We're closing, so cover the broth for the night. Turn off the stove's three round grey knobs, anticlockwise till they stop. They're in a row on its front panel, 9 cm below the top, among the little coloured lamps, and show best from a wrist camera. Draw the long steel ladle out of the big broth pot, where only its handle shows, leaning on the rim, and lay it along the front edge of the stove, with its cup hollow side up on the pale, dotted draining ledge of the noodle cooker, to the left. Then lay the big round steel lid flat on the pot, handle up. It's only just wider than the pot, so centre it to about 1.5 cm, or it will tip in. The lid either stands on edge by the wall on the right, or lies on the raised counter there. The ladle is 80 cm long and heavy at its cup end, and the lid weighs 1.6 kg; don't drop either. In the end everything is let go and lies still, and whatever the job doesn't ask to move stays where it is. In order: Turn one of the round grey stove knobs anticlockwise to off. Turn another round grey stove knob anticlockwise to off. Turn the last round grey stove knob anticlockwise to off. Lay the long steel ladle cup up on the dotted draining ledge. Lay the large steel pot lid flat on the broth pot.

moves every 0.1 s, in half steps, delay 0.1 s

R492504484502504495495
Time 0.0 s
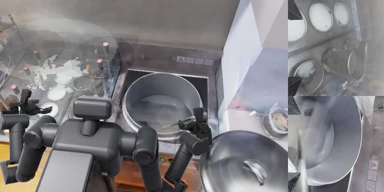C552 R562806445481559579597500524108e516796338 L347809473540560569587497451108e350789354

R482506466507508489495
R467516437510514481484
R458520417513520476486e426412308
R452532400508520476478e457344269
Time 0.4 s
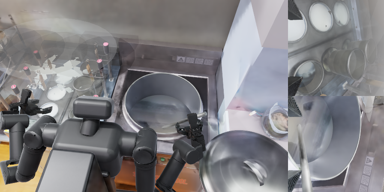C552 R559805439493553584598487516099e505791326 L347809473540560569587497451108e350789354

R446540390506516475484e474306293
R444552388506512475480e476310347
R444562390505508477486
R450572399505502477487
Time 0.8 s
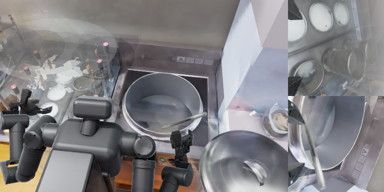C552 R551809421514543589594466501076e499762292 L347809473540560569587497451108e350789354

R457572407507500478492e493438475
R462578410507498476491e509470488
R463580413506492475494
R466586423508492476492
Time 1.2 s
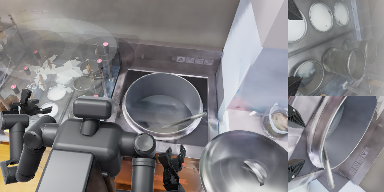C552 R543822404521532592585448499064e497752287 L347809473540560569587497451108e350789354

R475586435511494477494
R479592452515494482495e554566534
R485596463518494485500e576578547
R481606481518490490500
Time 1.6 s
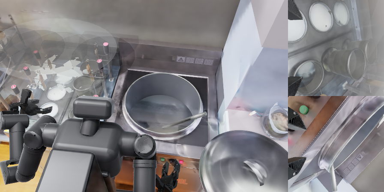C552 R538838391522519596575434496057e502762292 L347809473540560569587497451108e350789354

R485612493521492493500
R492588503517494494500
R499568509511496496500e556572599
R498534507506498498500e537536557
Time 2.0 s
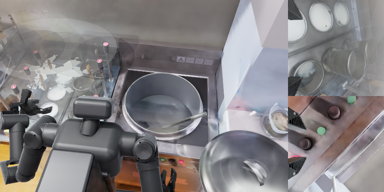C552 R536856387518505598571431490057e513780308 L347809473540560569587497451108e350789354

R495516510
R499502503
hold
hold
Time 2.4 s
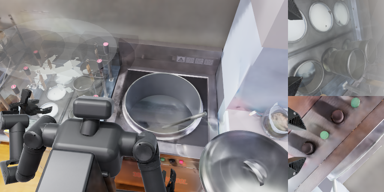C552 R535859388517504598571431490057e518785315 L347809473540560569587497451108e350789354

R516504526505496502500
R533506552509492507500
R529502558508494504500
R513500544
R501502527
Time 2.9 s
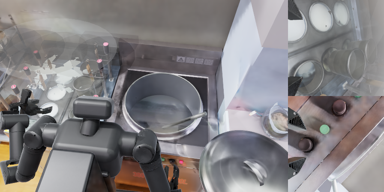C552 R540860396514500599573433490057e522788324 L347809473540560569587497451108e350789354

R503500527
R502498518503500501470
R501498508503500501470
R498500501500500500477
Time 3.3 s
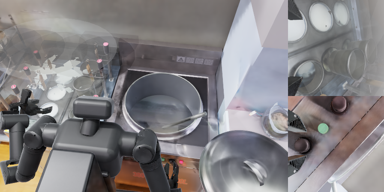C552 R540860400514500599574433490042e522789325 L347809473540560569587497451108e350789354

R500500500500500500492
R502498499500500500493
R502498499500500500493
R500500500500500500493
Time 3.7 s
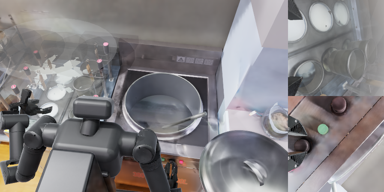C552 R540860400513500599574433490034e522789325 L347809473540560569587497451108e350789354

R500500500498500484490
R500500500496500465490
R500498500492500441490
R500498500491500425490
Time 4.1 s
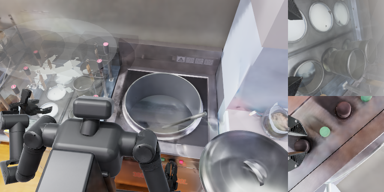C552 R540860400513500599561421492034e520787321 L347809473540560569587497451108e350789354

R502498499489502419490
R500498500489502419490
R500498500489502421490e480486473
R498498501489500421490e486492486
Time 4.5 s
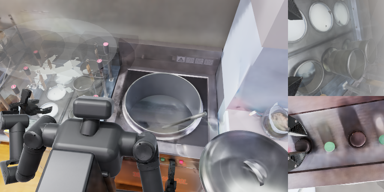C552 R540860399514500599506400499034e513784312 L347809473540560569587497451108e350789354

R494500502489498421504
R495500504489500421500
R496502506489502421500
R498502505489502421500e491518522
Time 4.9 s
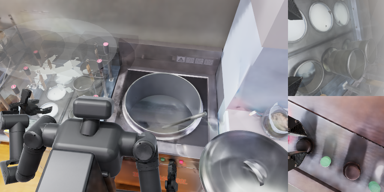C552 R540860399513500599449414507033e509784311 L347809473540560569587497451108e350789354

R499502504493502439500e504518524
R496504506493498456500
R498504505496498478500
R499502504
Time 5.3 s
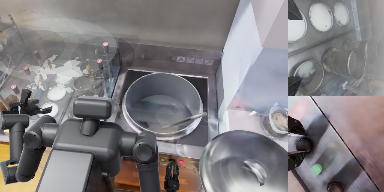C552 R540860399513500599419442510033e508786314 L347809473540560569587497451108e350789354

R500502506
R499502504
R499502504
R499502504
R499502504
R499502504
R499502504
R499502504
R499502504
R499502504
R499502504
R499502504501502502514
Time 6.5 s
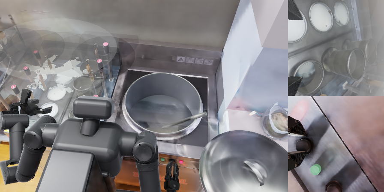C552 R540860399512500599418443510032e508787315 L347809473540560569587497451108e350789354

R499502504501502502512
R501502504500502500509
R502502499
hold
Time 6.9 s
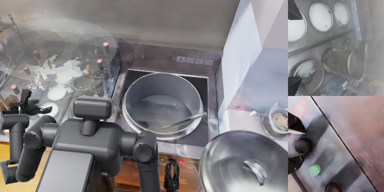C552 R540860400513500599419443511043e508787315 L347809473540560569587497451108e350789354

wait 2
R495500479499500504500
R489500457501500508500
R471500466504500543500
R456502490509500575500e525468464
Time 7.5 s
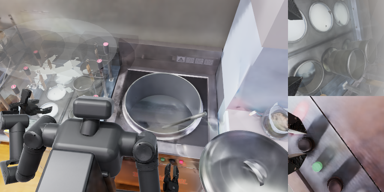C552 R538861396514500599424436510043e508786313 L347809473540560569587497451108e350789354

R443494505514498588505e538468470
R435498508513494591505
R434496506513496591506
R443496507512498589500
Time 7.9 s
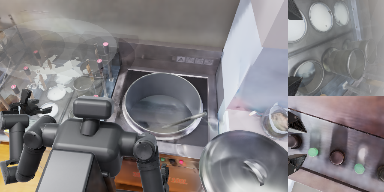C552 R528861396514500599477403503047e512781309 L347809473540560569587497451108e350789354

R443496507513498591500
R446496508513498591500
R446498508512498589505e523518530
R446500508512498589505e516528541
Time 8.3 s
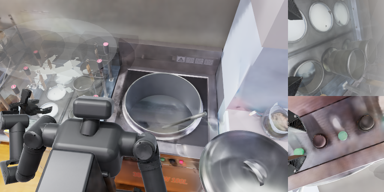C552 R517860397515500599543410494050e515781310 L347809473540560569587497451108e350789354

R460502518509496561500
R481502526505498532500
R499500532502500512500
R501500534
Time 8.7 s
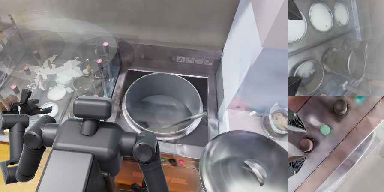C552 R511860401514501599573432490053e517785316 L347809473540560569587497451108e350789354

R501498521503500501473
R503496508503500501473
R501500502500500500479
R500498500500500500492
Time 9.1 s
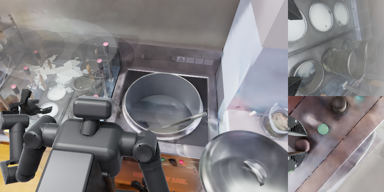C552 R511860404513500599574433490034e517786317 L347809473540560569587497451108e350789354

R500498500500500500494
R500498500500500500494
R500498500500500500494
R500498500498500484504
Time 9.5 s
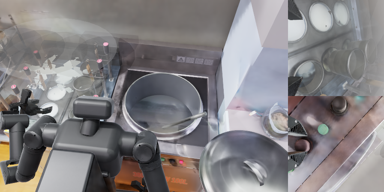C552 R511860404513500599574433490034e517786317 L347809473540560569587497451108e350789354

R500498500496500465500
R500498500493500443500
R500498500491500427500
R502498499489502421500
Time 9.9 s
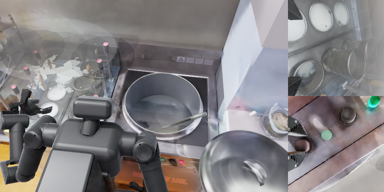C552 R511860404513500599549413494033e515784313 L347809473540560569587497451108e350789354

R500498500489502421500
R500498500489502421500e482498491
R500498500489502421500e485504501
R498498501489500421500
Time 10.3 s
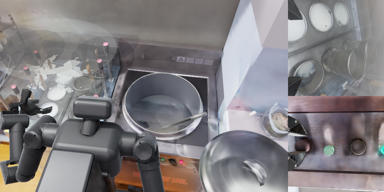C552 R511860404513500599492400502033e509783310 L347809473540560569587497451108e350789354

R501498502491500420500
R501500502491500420500
R501500502490502419500
R499500503493502437500e491526535
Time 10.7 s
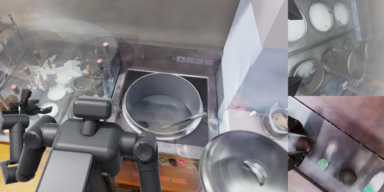C552 R511860404512500599437422508033e505785312 L347809473540560569587497451108e350789354

R499500503495502455500e503522533
R498502505496498478500
R499502504500498494500
R499502504
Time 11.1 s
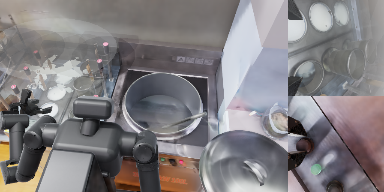C552 R511860403514500599419442511032e503789317 L347809473540560569587497451108e350789354

R499502504
R499500504
R499500504
R499502504
R499502504
R499500504
R499500504
R499502504
R499502504
R499500504
R499500504500500500514
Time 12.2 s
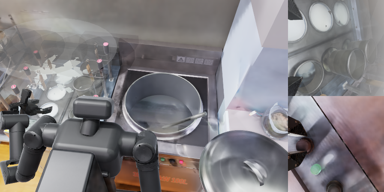C552 R511860403513500599419443511032e503789317 L347809473540560569587497451108e350789354

R499502504500500500512
R501500504500500500509
hold
hold
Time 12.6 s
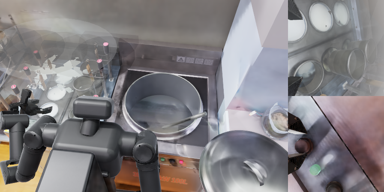C552 R511860404513500599419443511042e503789317 L347809473540560569587497451108e350789354

hold
hold
R494500477501500504500
R489500457501500508500
R472504468502494542500
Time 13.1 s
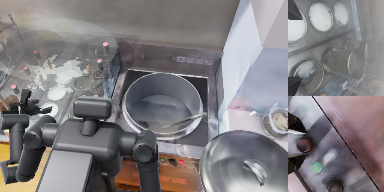C552 R510860402512499599420441509042e504788316 L347809473540560569587497451108e350789354

R456502490506488572500
R447494506511484585505e552482486
R445494507512484587505e551492501
R439494509512482587506
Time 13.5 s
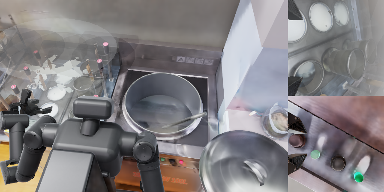C552 R501861399505499600459409501044e509785313 L347809473540560569587497451108e350789354

R443494512512482589500
R447496512512482589505
R450500513512484587500
R448500514511484585505
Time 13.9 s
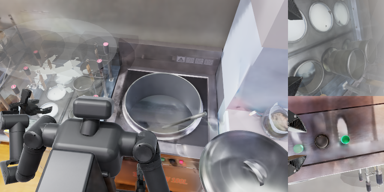C552 R489860400496490599524403492050e514787318 L347809473540560569587497451108e350789354

R447502517512484587500
R462502526508488559500
R479504537504492528500
R497500535501498510500
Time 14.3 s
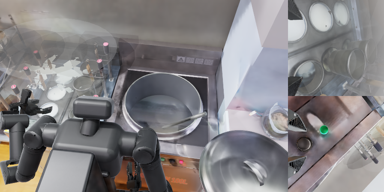C552 R481860403493481598568427491053e511795332 L347809473540560569587497451108e350789354

R502500535
R502498523502502499473
R504498511502502499473
R501500504500500500479
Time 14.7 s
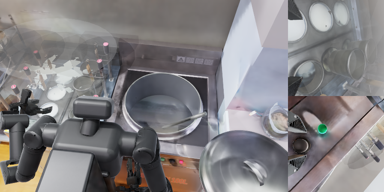C552 R480860408493481598570429491041e511796335 L347809473540560569587497451108e350789354

R501500502500500500492
R501498502501500502495
R501498504501502502495
R501498504500502500495
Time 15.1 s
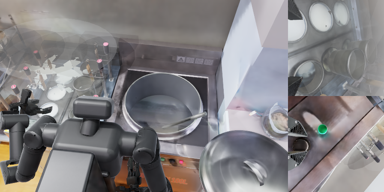C552 R480860408493481598570429491032e511796335 L347809473540560569587497451108e350789354

R501500502499500485505
R501500502498500471500
R501500502494500451500e515470435
R501500502490500436500e513462423
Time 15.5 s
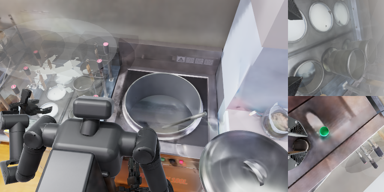C552 R480860408490483598558419492032e512794330 L347809473540560569587497451108e350789354

R503500501489502432500
R501500502491502431500
R501500502491502431500
R501500502489502434500
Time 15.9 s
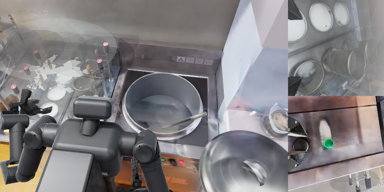C552 R480860408485496599511401498032e514787317 L347809473540560569587497451108e350789354

R501500502489502434500
R501500502489502434500
R501500502491502433500
R501500502491502433500
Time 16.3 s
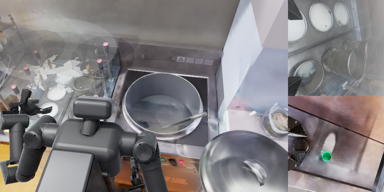C552 R480861408487511599462408505032e513783312 L347809473540560569587497451108e350789354

R501500502491502433500e501504504
R500500500491502433500e505506509
R498500501492498448500
R500500500495498461500
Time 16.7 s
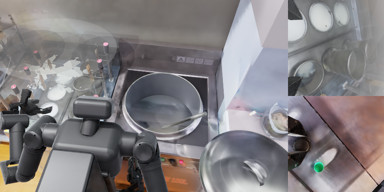C552 R481861408496522598423437511032e512784312 L347809473540560569587497451108e350789354

R500500500500498481500
hold
hold
hold
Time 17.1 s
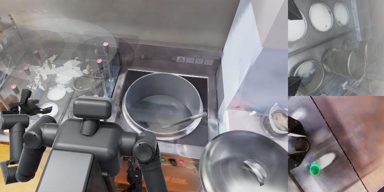C552 R480861408497523597416447510032e512784312 L347809473540560569587497451108e350789354

hold
R501498502500502500514
R501498502500502500512
R500500500500500500510
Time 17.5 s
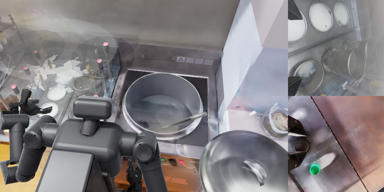C552 R480861408498523597416447511037e512784312 L347809473540560569587497451108e350789354

hold
hold
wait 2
R506500475501502502500
R511498447
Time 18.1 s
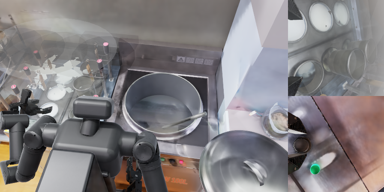C552 R481860408498522597416446511043e511783311 L347809473540560569587497451108e350789354

R524478449509516531500
R541456465519530561500
R544438480528536575507
R547432482530540580507
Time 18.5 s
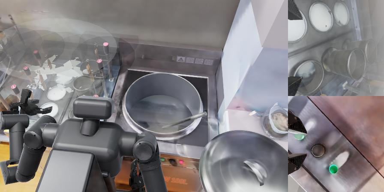C552 R488855400506514599434426515044e510781308 L347809473540560569587497451108e350789354

R553428481532542584508
R557428482532542580505
R560434483528542575506
R560436483528540573505e514456468
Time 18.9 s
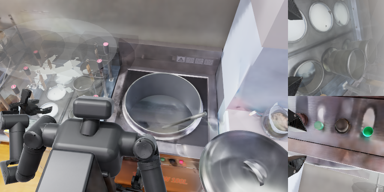C552 R499842397530503595490401506052e510774302 L347809473540560569587497451108e350789354

R559438488530538572506e524456472
R559440494530534572505
R567446508531528570505
R573452521533522565500
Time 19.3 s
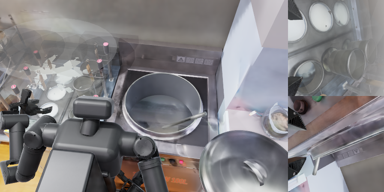C552 R511831395552507585542411482058e514766296 L347809473540560569587497451108e350789354

R581460544535516558500
R584466559536512555500e539494509
R588468571539508552500e536504517
R592468574541508551500
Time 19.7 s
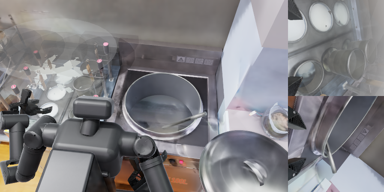C552 R526825404558512581572445457060e522763297 L347809473540560569587497451108e350789354

R592472576541506549500
R590472576541506549500
R590472574541506549500
R590470574539508552500e514530533
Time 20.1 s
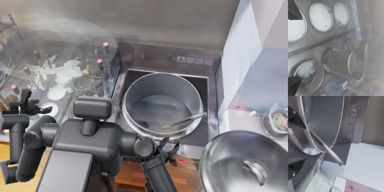C552 R545820419557512581582490444060e529767303 L347809473540560569587497451108e350789354

R590472576539508552505e510532535
R590468574541508551505
R590470574541508549500
R589468577541508549500
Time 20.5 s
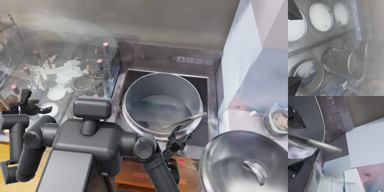C552 R563817433557512581573538443064e533773310 L347809473540560569587497451108e350789354

R551476550524504527500
R516484520508500506500e496508508
Re490504495
hold
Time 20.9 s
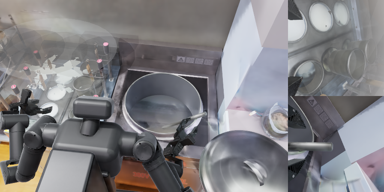C552 R572813442557510581564557448064e536776316 L347809473540560569587497451108e350789354

hold
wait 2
R524504532500502500492
R551508567500502500492
R557500578501502497489
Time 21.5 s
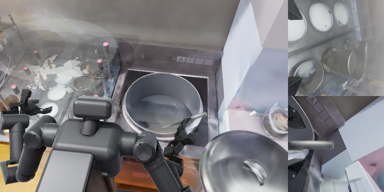C552 R573814443558511581563557447063e535777317 L347809473540560569587497451108e350789354

R547496568503502497493e504530554
R535500551e499524539
R530500538
R518498521500500500460
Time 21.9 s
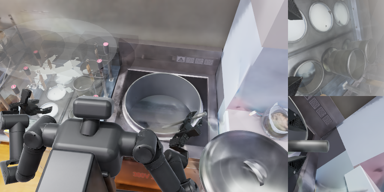C552 R583816457558510580563557447053e537783328 L347809473540560569587497451108e350789354

R507496508500500500460
R503496501500500500460
R501498502500500500475
R503498501500500500477
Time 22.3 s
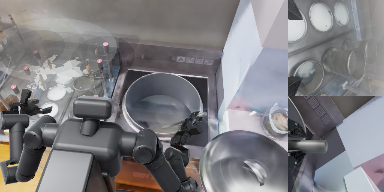C552 R584815458558510581563557447025e538783329 L347809473540560569587497451108e350789354

R503498501500500500477
R503498501500500500477
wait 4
R498494501499500498490
R493490505
R482476510497500492490
R473462514497498491490
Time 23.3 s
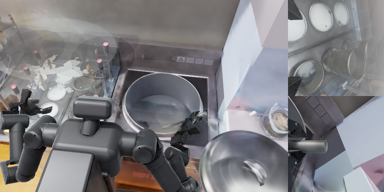C552 R584815459559511580563556446025e538783330 L347809473540560569587497451108e350789354

R459450523496498489490
R452442527495498485490
R440436534494496483490
R437432537493496481490e501508521
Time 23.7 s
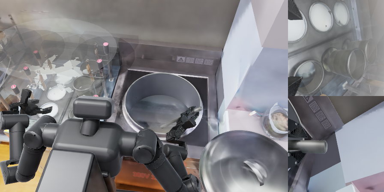C552 R576806462560510579567548443025e540782332 L347809473540560569587497451108e350789354

R426428543493496479490e497514529
R424428544491498480490
R417426548490496478490
R412424552491494475490
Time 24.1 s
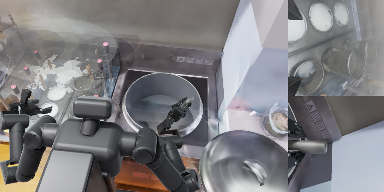C552 R563793470561508579573533440025e541784338 L347809473540560569587497451108e350789354

R414422556490492472490e501514563
R418418556490488472490e502510565
R439402543494486477490
R456384532497484480490
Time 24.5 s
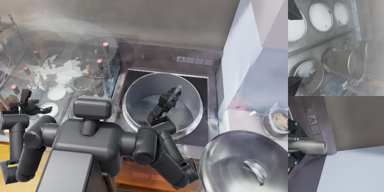C552 R547780480557505582581512443025e543785349 L347809473540560569587497451108e350789354

R475366519500482483490
R481356513504478488490
R492356503507476491490e539462509
R499358498508476493490e535462503
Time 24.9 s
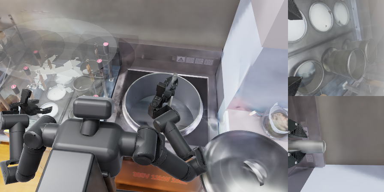C552 R541759484545504589589503455024e552778355 L347809473540560569587497451108e350789354

R504360492507478495490 L511482494505504496500
R504360492505478496490 L521464486510508492500
R506356492507480495490 L534440475519514487494
R506354492509482495490 L544424468524518483494
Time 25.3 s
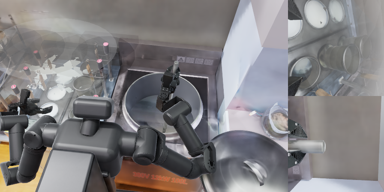C552 R540736483528504596596502472024e560768357 L351804471546555570585496447108e351789353

R508356493509488495490e536434536 L545416465526520483491e522500471
R509360495507492495490e537422538 L546414467526520483494e517498475
R506358494508494497490 L548422466524518483492
R504358494508498497490 L555426468521518482494
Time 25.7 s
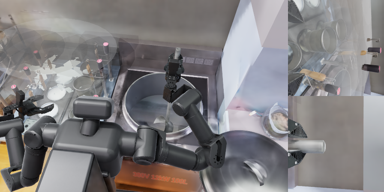C552 R539712482517503598598501483024e568752362 L361787465563535570575496434099e356790348

R504360494506500498490 L562430472521518480492
R504364492505502496490 L567432474521518480494e519504489
R506364492505504496490 L577440477520518478500e517500481
R508366493505504496490 L583454477516518479500
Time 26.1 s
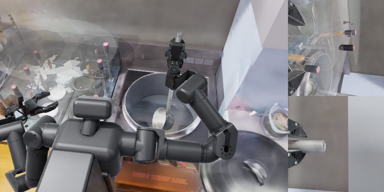C552 R538691482515503599599501485024e573728361 L372774459574517565566496425092e361792347

R510370492503506497490 L592462478514520478500
R507372495503504497490 L599462480514520478500e520500484
R501368496 L605464484511520477500e512496481
R504368494506504498490 L610476482507520478500
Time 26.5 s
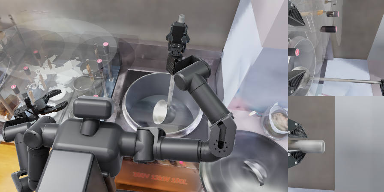C552 R538664480516502599599500484024e565692347 L393764455584496554554496416090e367793344

R497378491 L613474484508520476500
R489386487 L611474484508520476500e514500493
R474406480 L609472485508518476495e501498496
R465420472 L612478480507520476495
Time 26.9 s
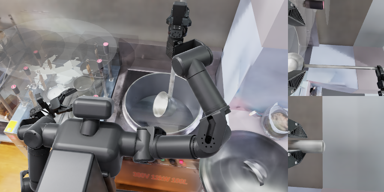C552 R536643478517502599599500483024e555677345 L414758452588479543542494410090e371794344

R448444461 L612476482508520476495
R440458455 L612472486510520475500e512514528
R425470448 L612470486510520475500e504514535
R419476446504502499490 L612476482508522476500
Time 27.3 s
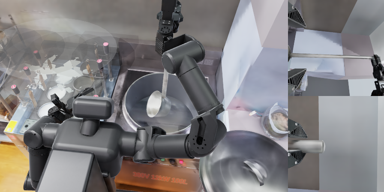C552 R525636471518502598598500482024e548671342 L436753449588462529529494405085e375796347

R417480444 L610474482508520476500
R417480444 L611470484508520476500e532520555
R419480444506502498490 L611468484510520475500e526518563
R419480444 L612474482511522477500
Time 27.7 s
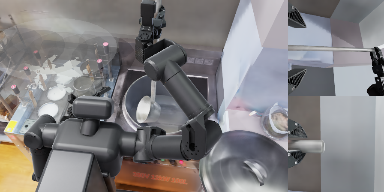C552 R509635461519502598598500481024e543667338 L458748447583446515515496401085e382799355

R425482448e479486495 L591478487506516481500
R435482455e484488503 L567480491505512485500e520506550
R454486472 L534490494504506492500e487504541
R471488483 L513498495
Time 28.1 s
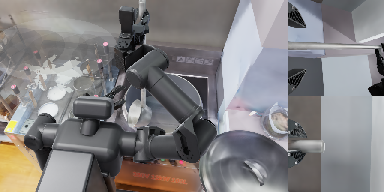C552 R495633452519501598598499481024e538665336 L474744444576436505505499400085e388801365

R490490491
R498488494e503500509 Le488500508
R503488497e506500511 Le488500508
R502490499
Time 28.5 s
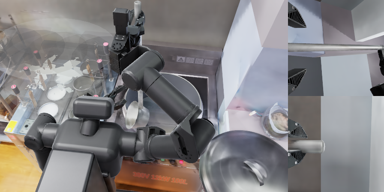C552 R492633450520501598598499481024e537664336 L475744444576435504505500400085e386801368

R504490499
R506490498
R506490498
R504494499
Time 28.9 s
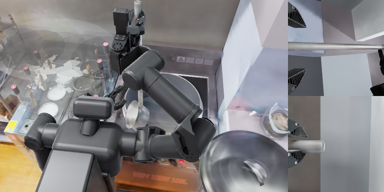C552 R492633450519501598598499481024e537664337 L475744444576435503504500400085e385801368

R502496499
hold
hold
hold
L534470507501496502486
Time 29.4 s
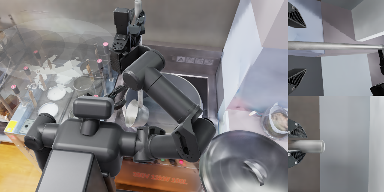C552 R492632450519500598598500481024e538664337 L475744444576435503504500400085e386801369

L570442513499492503486
L577426507502494499483e527500552
L567436504502494499490e512498559
L554454498503498503495
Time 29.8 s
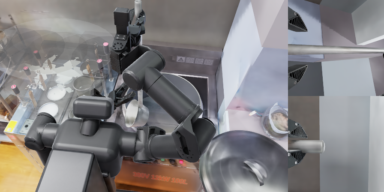C552 R492632450519500598598500481024e538664337 L487734447576436509510499401069e391801375

L545464497
L523476498502502499460
L508490499502500499460e492498520
L502502499500500500460e486500514
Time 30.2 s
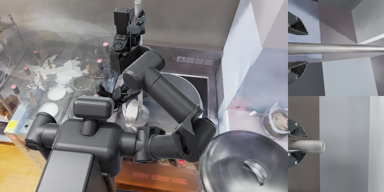C552 R492632450519500598598500481024e538664337 L493728447577437508511500401048e393801381

L501502497500500500462
L502500499500500500473
L500500500500500500476
L500500500500500500476
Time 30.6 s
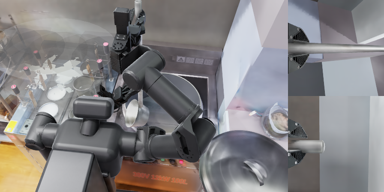C552 R492632450519500598598500481024e538664337 L494728447577437508510500401025e391801382

L500500500500500500476
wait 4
R500500500498502501535
R500500500498502501535
R496504501499500498531
R497510503497500499514 L495492498
R499508503 L496492499
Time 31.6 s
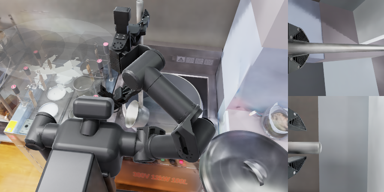C552 R492631450520499598598500480056e537664337 L494729447578437508510499401025e391801382

R499504503 L496494499
L497496499
L497496499
R496502482
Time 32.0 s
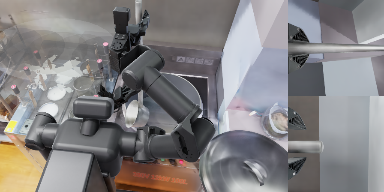C552 R492631450520500598598500480058e537664337 L494729447577437508510500401025e391801382

R494502464
R488496434 Le470496530
R485496416e522522484 Le461496539
R517492422503492503500e556542495 L491508493502502506490
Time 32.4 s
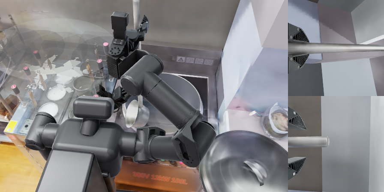C552 R491632441521501598598500479058e539667334 L493728447577436509511500401025e388801384

R550496442505484507500 L474510488501502508490
R592498461504482511500 L433518479502500516490e383486510
R611498472504478511500 L406526467500500523490e344472496
R619496494502480512500 L401536465502500529490
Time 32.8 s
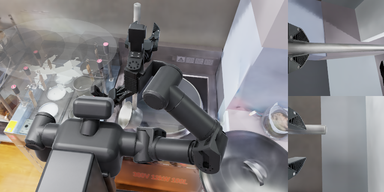C552 R503632431511500599599504489058e552678334 L485731443582443506509502400025e374799386

R614494511501484510500 L408538467502500529490
R604496542499490504500 L419546475502500531490
R598498567498494501500 L428552481503502533490
R589504596497498497500 L438558486502502535490
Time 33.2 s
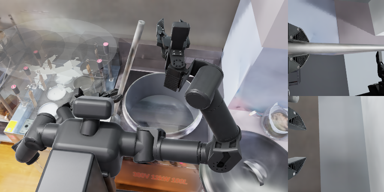C552 R522630433501498600600507499058e563691340 L469738437591459504507506400025e349791381

R587502609496500495500 L445560488503500537490
R584506617493502492500 L454564489502500535490e424424482
R581506616493502492500 L458568489502500535490e439428483
R575516605492502490500 L466572493502500535490
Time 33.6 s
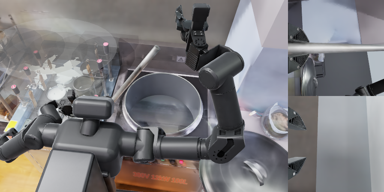C552 R541629456500500600600501500058e563688347 L457752433599486501502510400025e329774377

R574524595490502489500 L473576495503500537490
R565536577483500489500 L482578496502500535490
R563548565481498490500 L488580496504500535490
R558560545478498486500 L492582496504502535490
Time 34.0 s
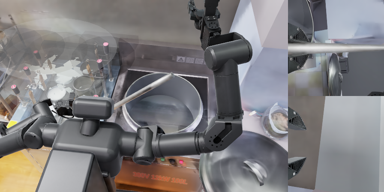C552 R555634473500508600600493501058e560683353 L452769431599513500498512401025e321763377

R555572529474498486500 L494584496504502535490
R546580509469496485500 L497582497504502535490
R542590498468496486500 L497580497504502535490
R535604479464494483500 L496580501506502534490
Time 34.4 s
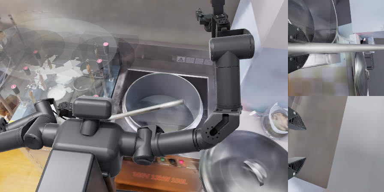C552 R565649478498527596598483507058e558680355 L450787429593538498493512401025e320760382

R532614463462494482500 L496582501506502534490
R525620451458492483500 L501584502506502534490
R525626445456492484500 L501584502506502534490
R524626443457492481500 L501584502505502532490
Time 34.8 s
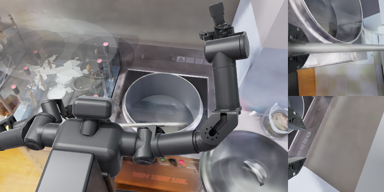C552 R571673470498554584595474519058e559680353 L449806429580560498488512401025e325766389

R524626443457492481500 L501588502506504534490
R527622438459492485500 L499582504505504526490
R530618434461494486500 L498574507505502520490
R532606429466496487500e510522469 L494570506504500511490e511512500
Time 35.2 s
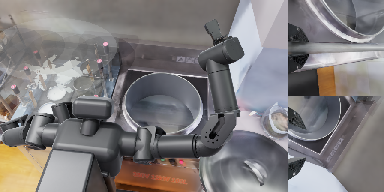C552 R576698458501576564590471533058e559682348 L450822428566575498484512402025e333773397

R533602425466496489500e510524467 L493562505e500506487
R534594422470496492500 L492550501
R537590419472496493500 L491540503
R543580413475498496500 L492526507
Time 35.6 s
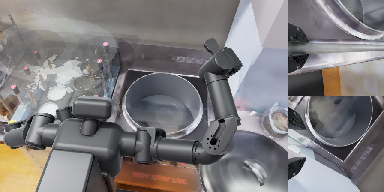C552 R583718443506589545586473542058e560686341 L450832428564577498483511402025e335776396

R544574408478500497500 L492518507
R548566402480502498500 L491512505501498502527
R550560400483502500500 L492508507503498501527
R552554395486504503500 L467478508503498501527
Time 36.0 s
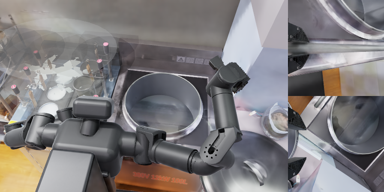C552 R591731427508594532585477547058e558688331 L450834428564577498483511402026e335776395

R553550392487504505500 L441454506501498502513
R555548392487506505500 L427442511503498503508
R555548392489506504500e480518454 L427442511503498503505
R555550392489506504500e481520458 L427440511503498503506
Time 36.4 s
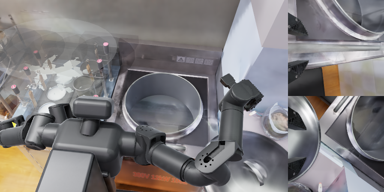C552 R602743404506598521587484547058e552689319 L442822428565576497483511402055e327766394

R553550392489506506500 L429440514504498505505
R553548392487506505500 L452468515504498505500e468434492
R553548392487506505500 L476496515503496503500
R553550392489504504500 L489508506
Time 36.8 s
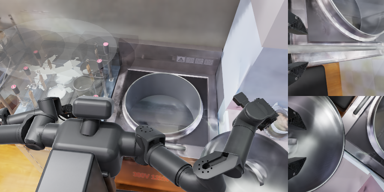C552 R613752383504599513588490546058e549692313 L433812429565576498482512402060e319753391

R553550390489506504500 L489508506
R553550390489506506500 L489508506
R553548392487506507500 L489508506
R542540415491504503500 L493506505
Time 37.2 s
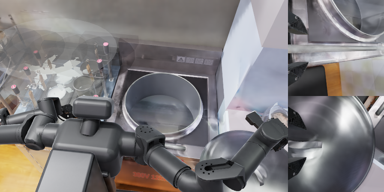C552 R624762361502600504590497544058e549695311 L432813429564576498483512402060e318752391

R529532439492502503500 L496504506
R515518469 L499502503
R503508490
Re499492504
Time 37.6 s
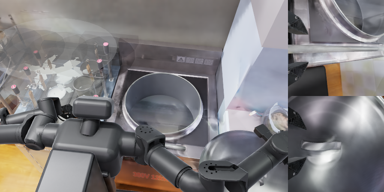C552 R629766350500600500591500542058e550697311 L432813429564577499484512402060e318752391

hold
hold
hold
hold
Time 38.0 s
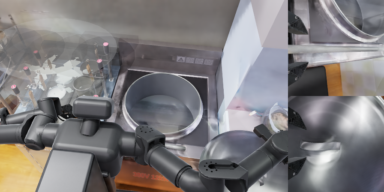C552 R629767351500600500590500543058e551697312 L432813429564577499484512402060e318752391

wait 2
R494546519500502500500
R486592539
R478592540
R483566525501500504500
R493540511
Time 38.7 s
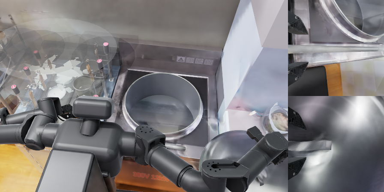C552 R628780356501600500591500541058e552699312 L432813429564577499484512402060e318752391

R494530508
R498516505500500500460
R498508505500500500460
R498502505500498500460
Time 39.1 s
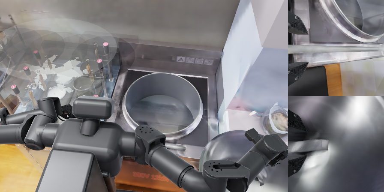C552 R627785356500600500591500540040e553700312 L432813429564577499484512402060e318752391

R499502504500498500470
R499502504500498500477
R499502504500500500477
R499502504500500500477
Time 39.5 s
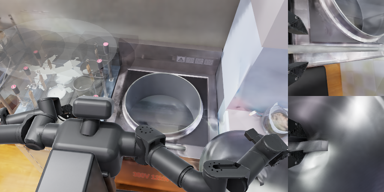C552 R627785356500600500591500541025e553700312 L432813429564577499484512402060e318752391

R499502504
R499502504
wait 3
R496494501
R494488502
R487470500
R482450496
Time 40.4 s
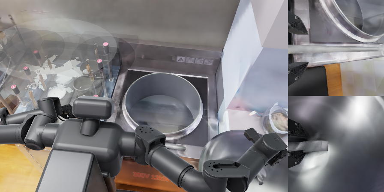C552 R626785357500600499591501541025e552700312 L432813429564577499484512402060e318752391

R465446504501494497490
R452452513502490495490
R424468525501484497490
R409476530501480497490
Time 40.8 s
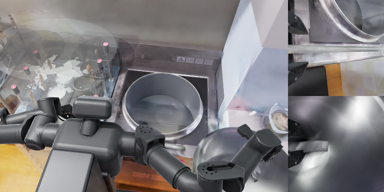C552 R616779359499600499589502546025e547696308 L432813429564577499484512402060e318752391

R403478532501478497490
R404478534501478497490
R406478533502478495490
R404480536502478495490
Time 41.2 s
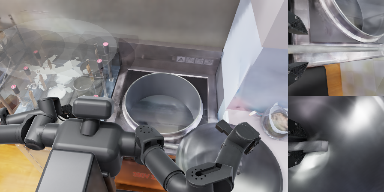C552 R595777366498600499580502560025e539692304 L432813429564577499484512402060e318752391

R407482537501478497490
R411482542501478497490
R418482550503482497490
R424484556502482495490
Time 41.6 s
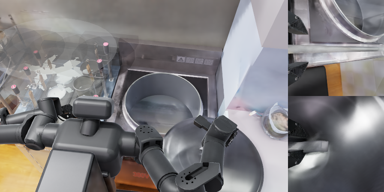C552 R574776374498600499570502571025e534690301 L432813429564577499484512402060e318752391

R432484566501482496490
R435486576501482496490
R443488584501484496490
R449488590501486496490
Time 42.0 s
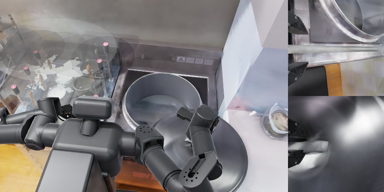C552 R559775387498600499562502579025e540689307 L432813429564577499484512402060e318752391

R454490597503484497490
R457492602503482497490
R461496601503482497490
R464498602504482499490
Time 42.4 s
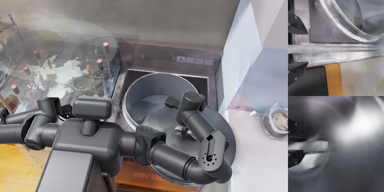C552 R549775405499600498553502585025e557691325 L432813429564577499484512402060e318752391

R467502599504478499490
R471504597502476499490e542532606
R475510591502474499490
R478514588502472499490
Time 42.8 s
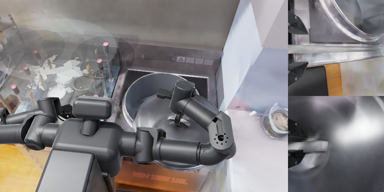C552 R542777423500600499539501592025e567698347 L432813429564577499484512402060e318752391

R479518586502470499490
R481520585502468499490
R486522586502468499490
R488520587501468497490
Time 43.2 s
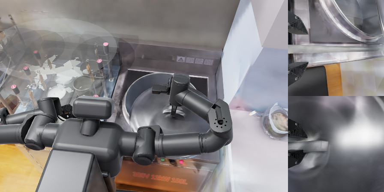C552 R537782439499600499518501598025e569700363 L432813429564577499484512402060e318752391

R488518587501468497490
R484516586501468497490
R484516586501468497490
R483516591501466497490e471500580
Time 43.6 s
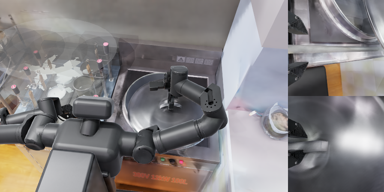C552 R533788455499600499495501600025e564696379 L432813429564577499484512402060e318752391

R483516591502466499490e470508578
R481516590502468499490
R479516590504468499490
R477514593504468499490
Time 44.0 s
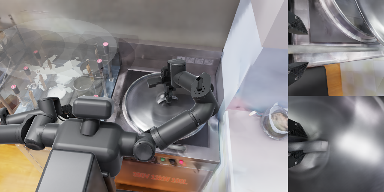C552 R530794470500600498471502596025e558697394 L432813429564577499484512402060e318752391

R477514593504468499490
R477514591502468499490
R480508571503476501490
R486500550504486501490
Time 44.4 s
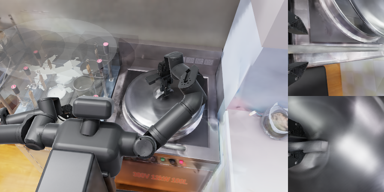C552 R527799486500600498450502587025e549702408 L432813429564577499484512402060e318752391

R491492529504494501490
R492484520
R490482514
R492482513
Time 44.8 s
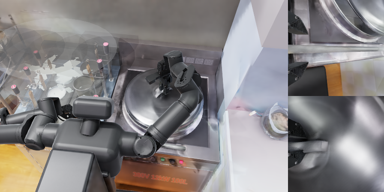C552 R526801489500600498447502585025e546705412 L432813429564577499484512402060e318752391

R492482513
R492482513
R494484513
R496488508
R499494503
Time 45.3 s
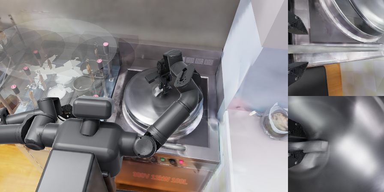C552 R525799490500600500447500585025e546704412 L432813429564577499484512402060e318752391

R498498501
R500500500
hold
R500520500
R499540498
R502554495
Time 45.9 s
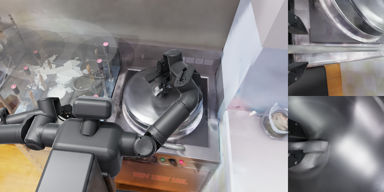C552 R525800491500600501447499585025e546705413 L432813429564577499484512402060e318752391

R505558490
R504546492
R504532494
R504524499
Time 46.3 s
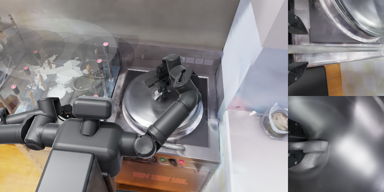C552 R525809490499600500446499584025e546708414 L432813429564577499484512402060e318752391

R504524499
R506518498
R505510496
R506506498
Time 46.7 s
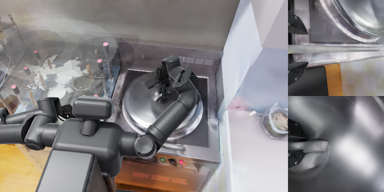C552 R525812490499600500447499584025e545710415 L432813429564577499484512402060e318752391

R504504499
R504504499
R504504499
R503504497
R501504497
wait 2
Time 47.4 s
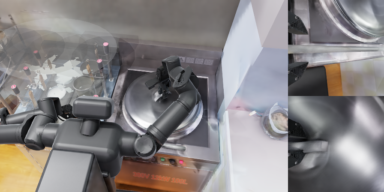C552 R525812490500600500447500585025e545710415 L432813429564577499484512402060e318752391

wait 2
R500500500500500500527
R500500500500500500527
R502502499498500501523
R505512490496500499509
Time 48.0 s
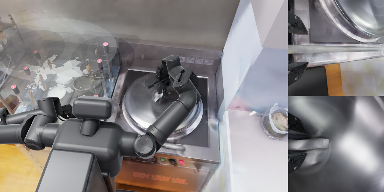C552 R525810491499600502447498585045e545709415 L432813429564577499484512402060e318752391

R503512490
R502506493
R501504496
R501502497
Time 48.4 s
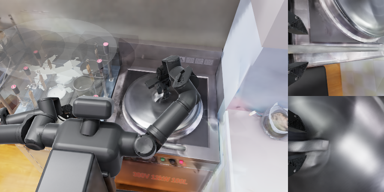C552 R525812491500600500447499585049e545709415 L432813429564577499484512402060e318752391

R501472497
R502442499
R505420496
R509416488
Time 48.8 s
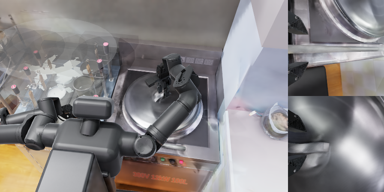C552 R526805489500600499446501584049e546707413 L432813429564577499484512402060e318752391

R515410476503500501510
R522408467503500501510
R527408461503502501514
R527408461503502501509
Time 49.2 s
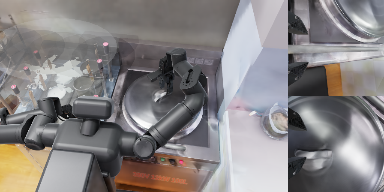C552 R528791484500600499446501584056e550700406 L432813429564577499484512402060e318752391

R514442480503500501506
R503476497
hold
hold
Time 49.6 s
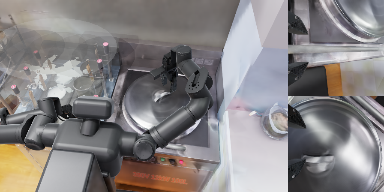C552 R531780480500600500446500584065e554696399 L432813429564577499484512402060e318752391

hold
hold
hold
hold
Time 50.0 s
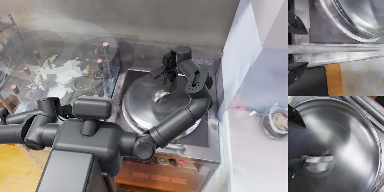C552 R531779480500600500446500584065e554696399 L432813429564577499484512402060e318752391

hold
hold
hold
hold
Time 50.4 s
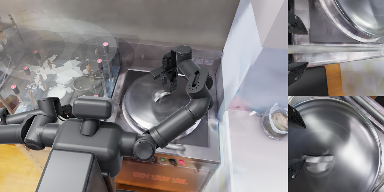C552 R531779479500600500446500584065e554696398 L432813429564577499484512402060e318752391

hold
hold
hold
hold
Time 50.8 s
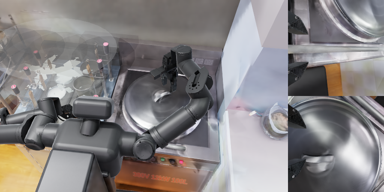C552 R531779479500600500446500584065e554696398 L432813429564577499484512402060e318752391

done
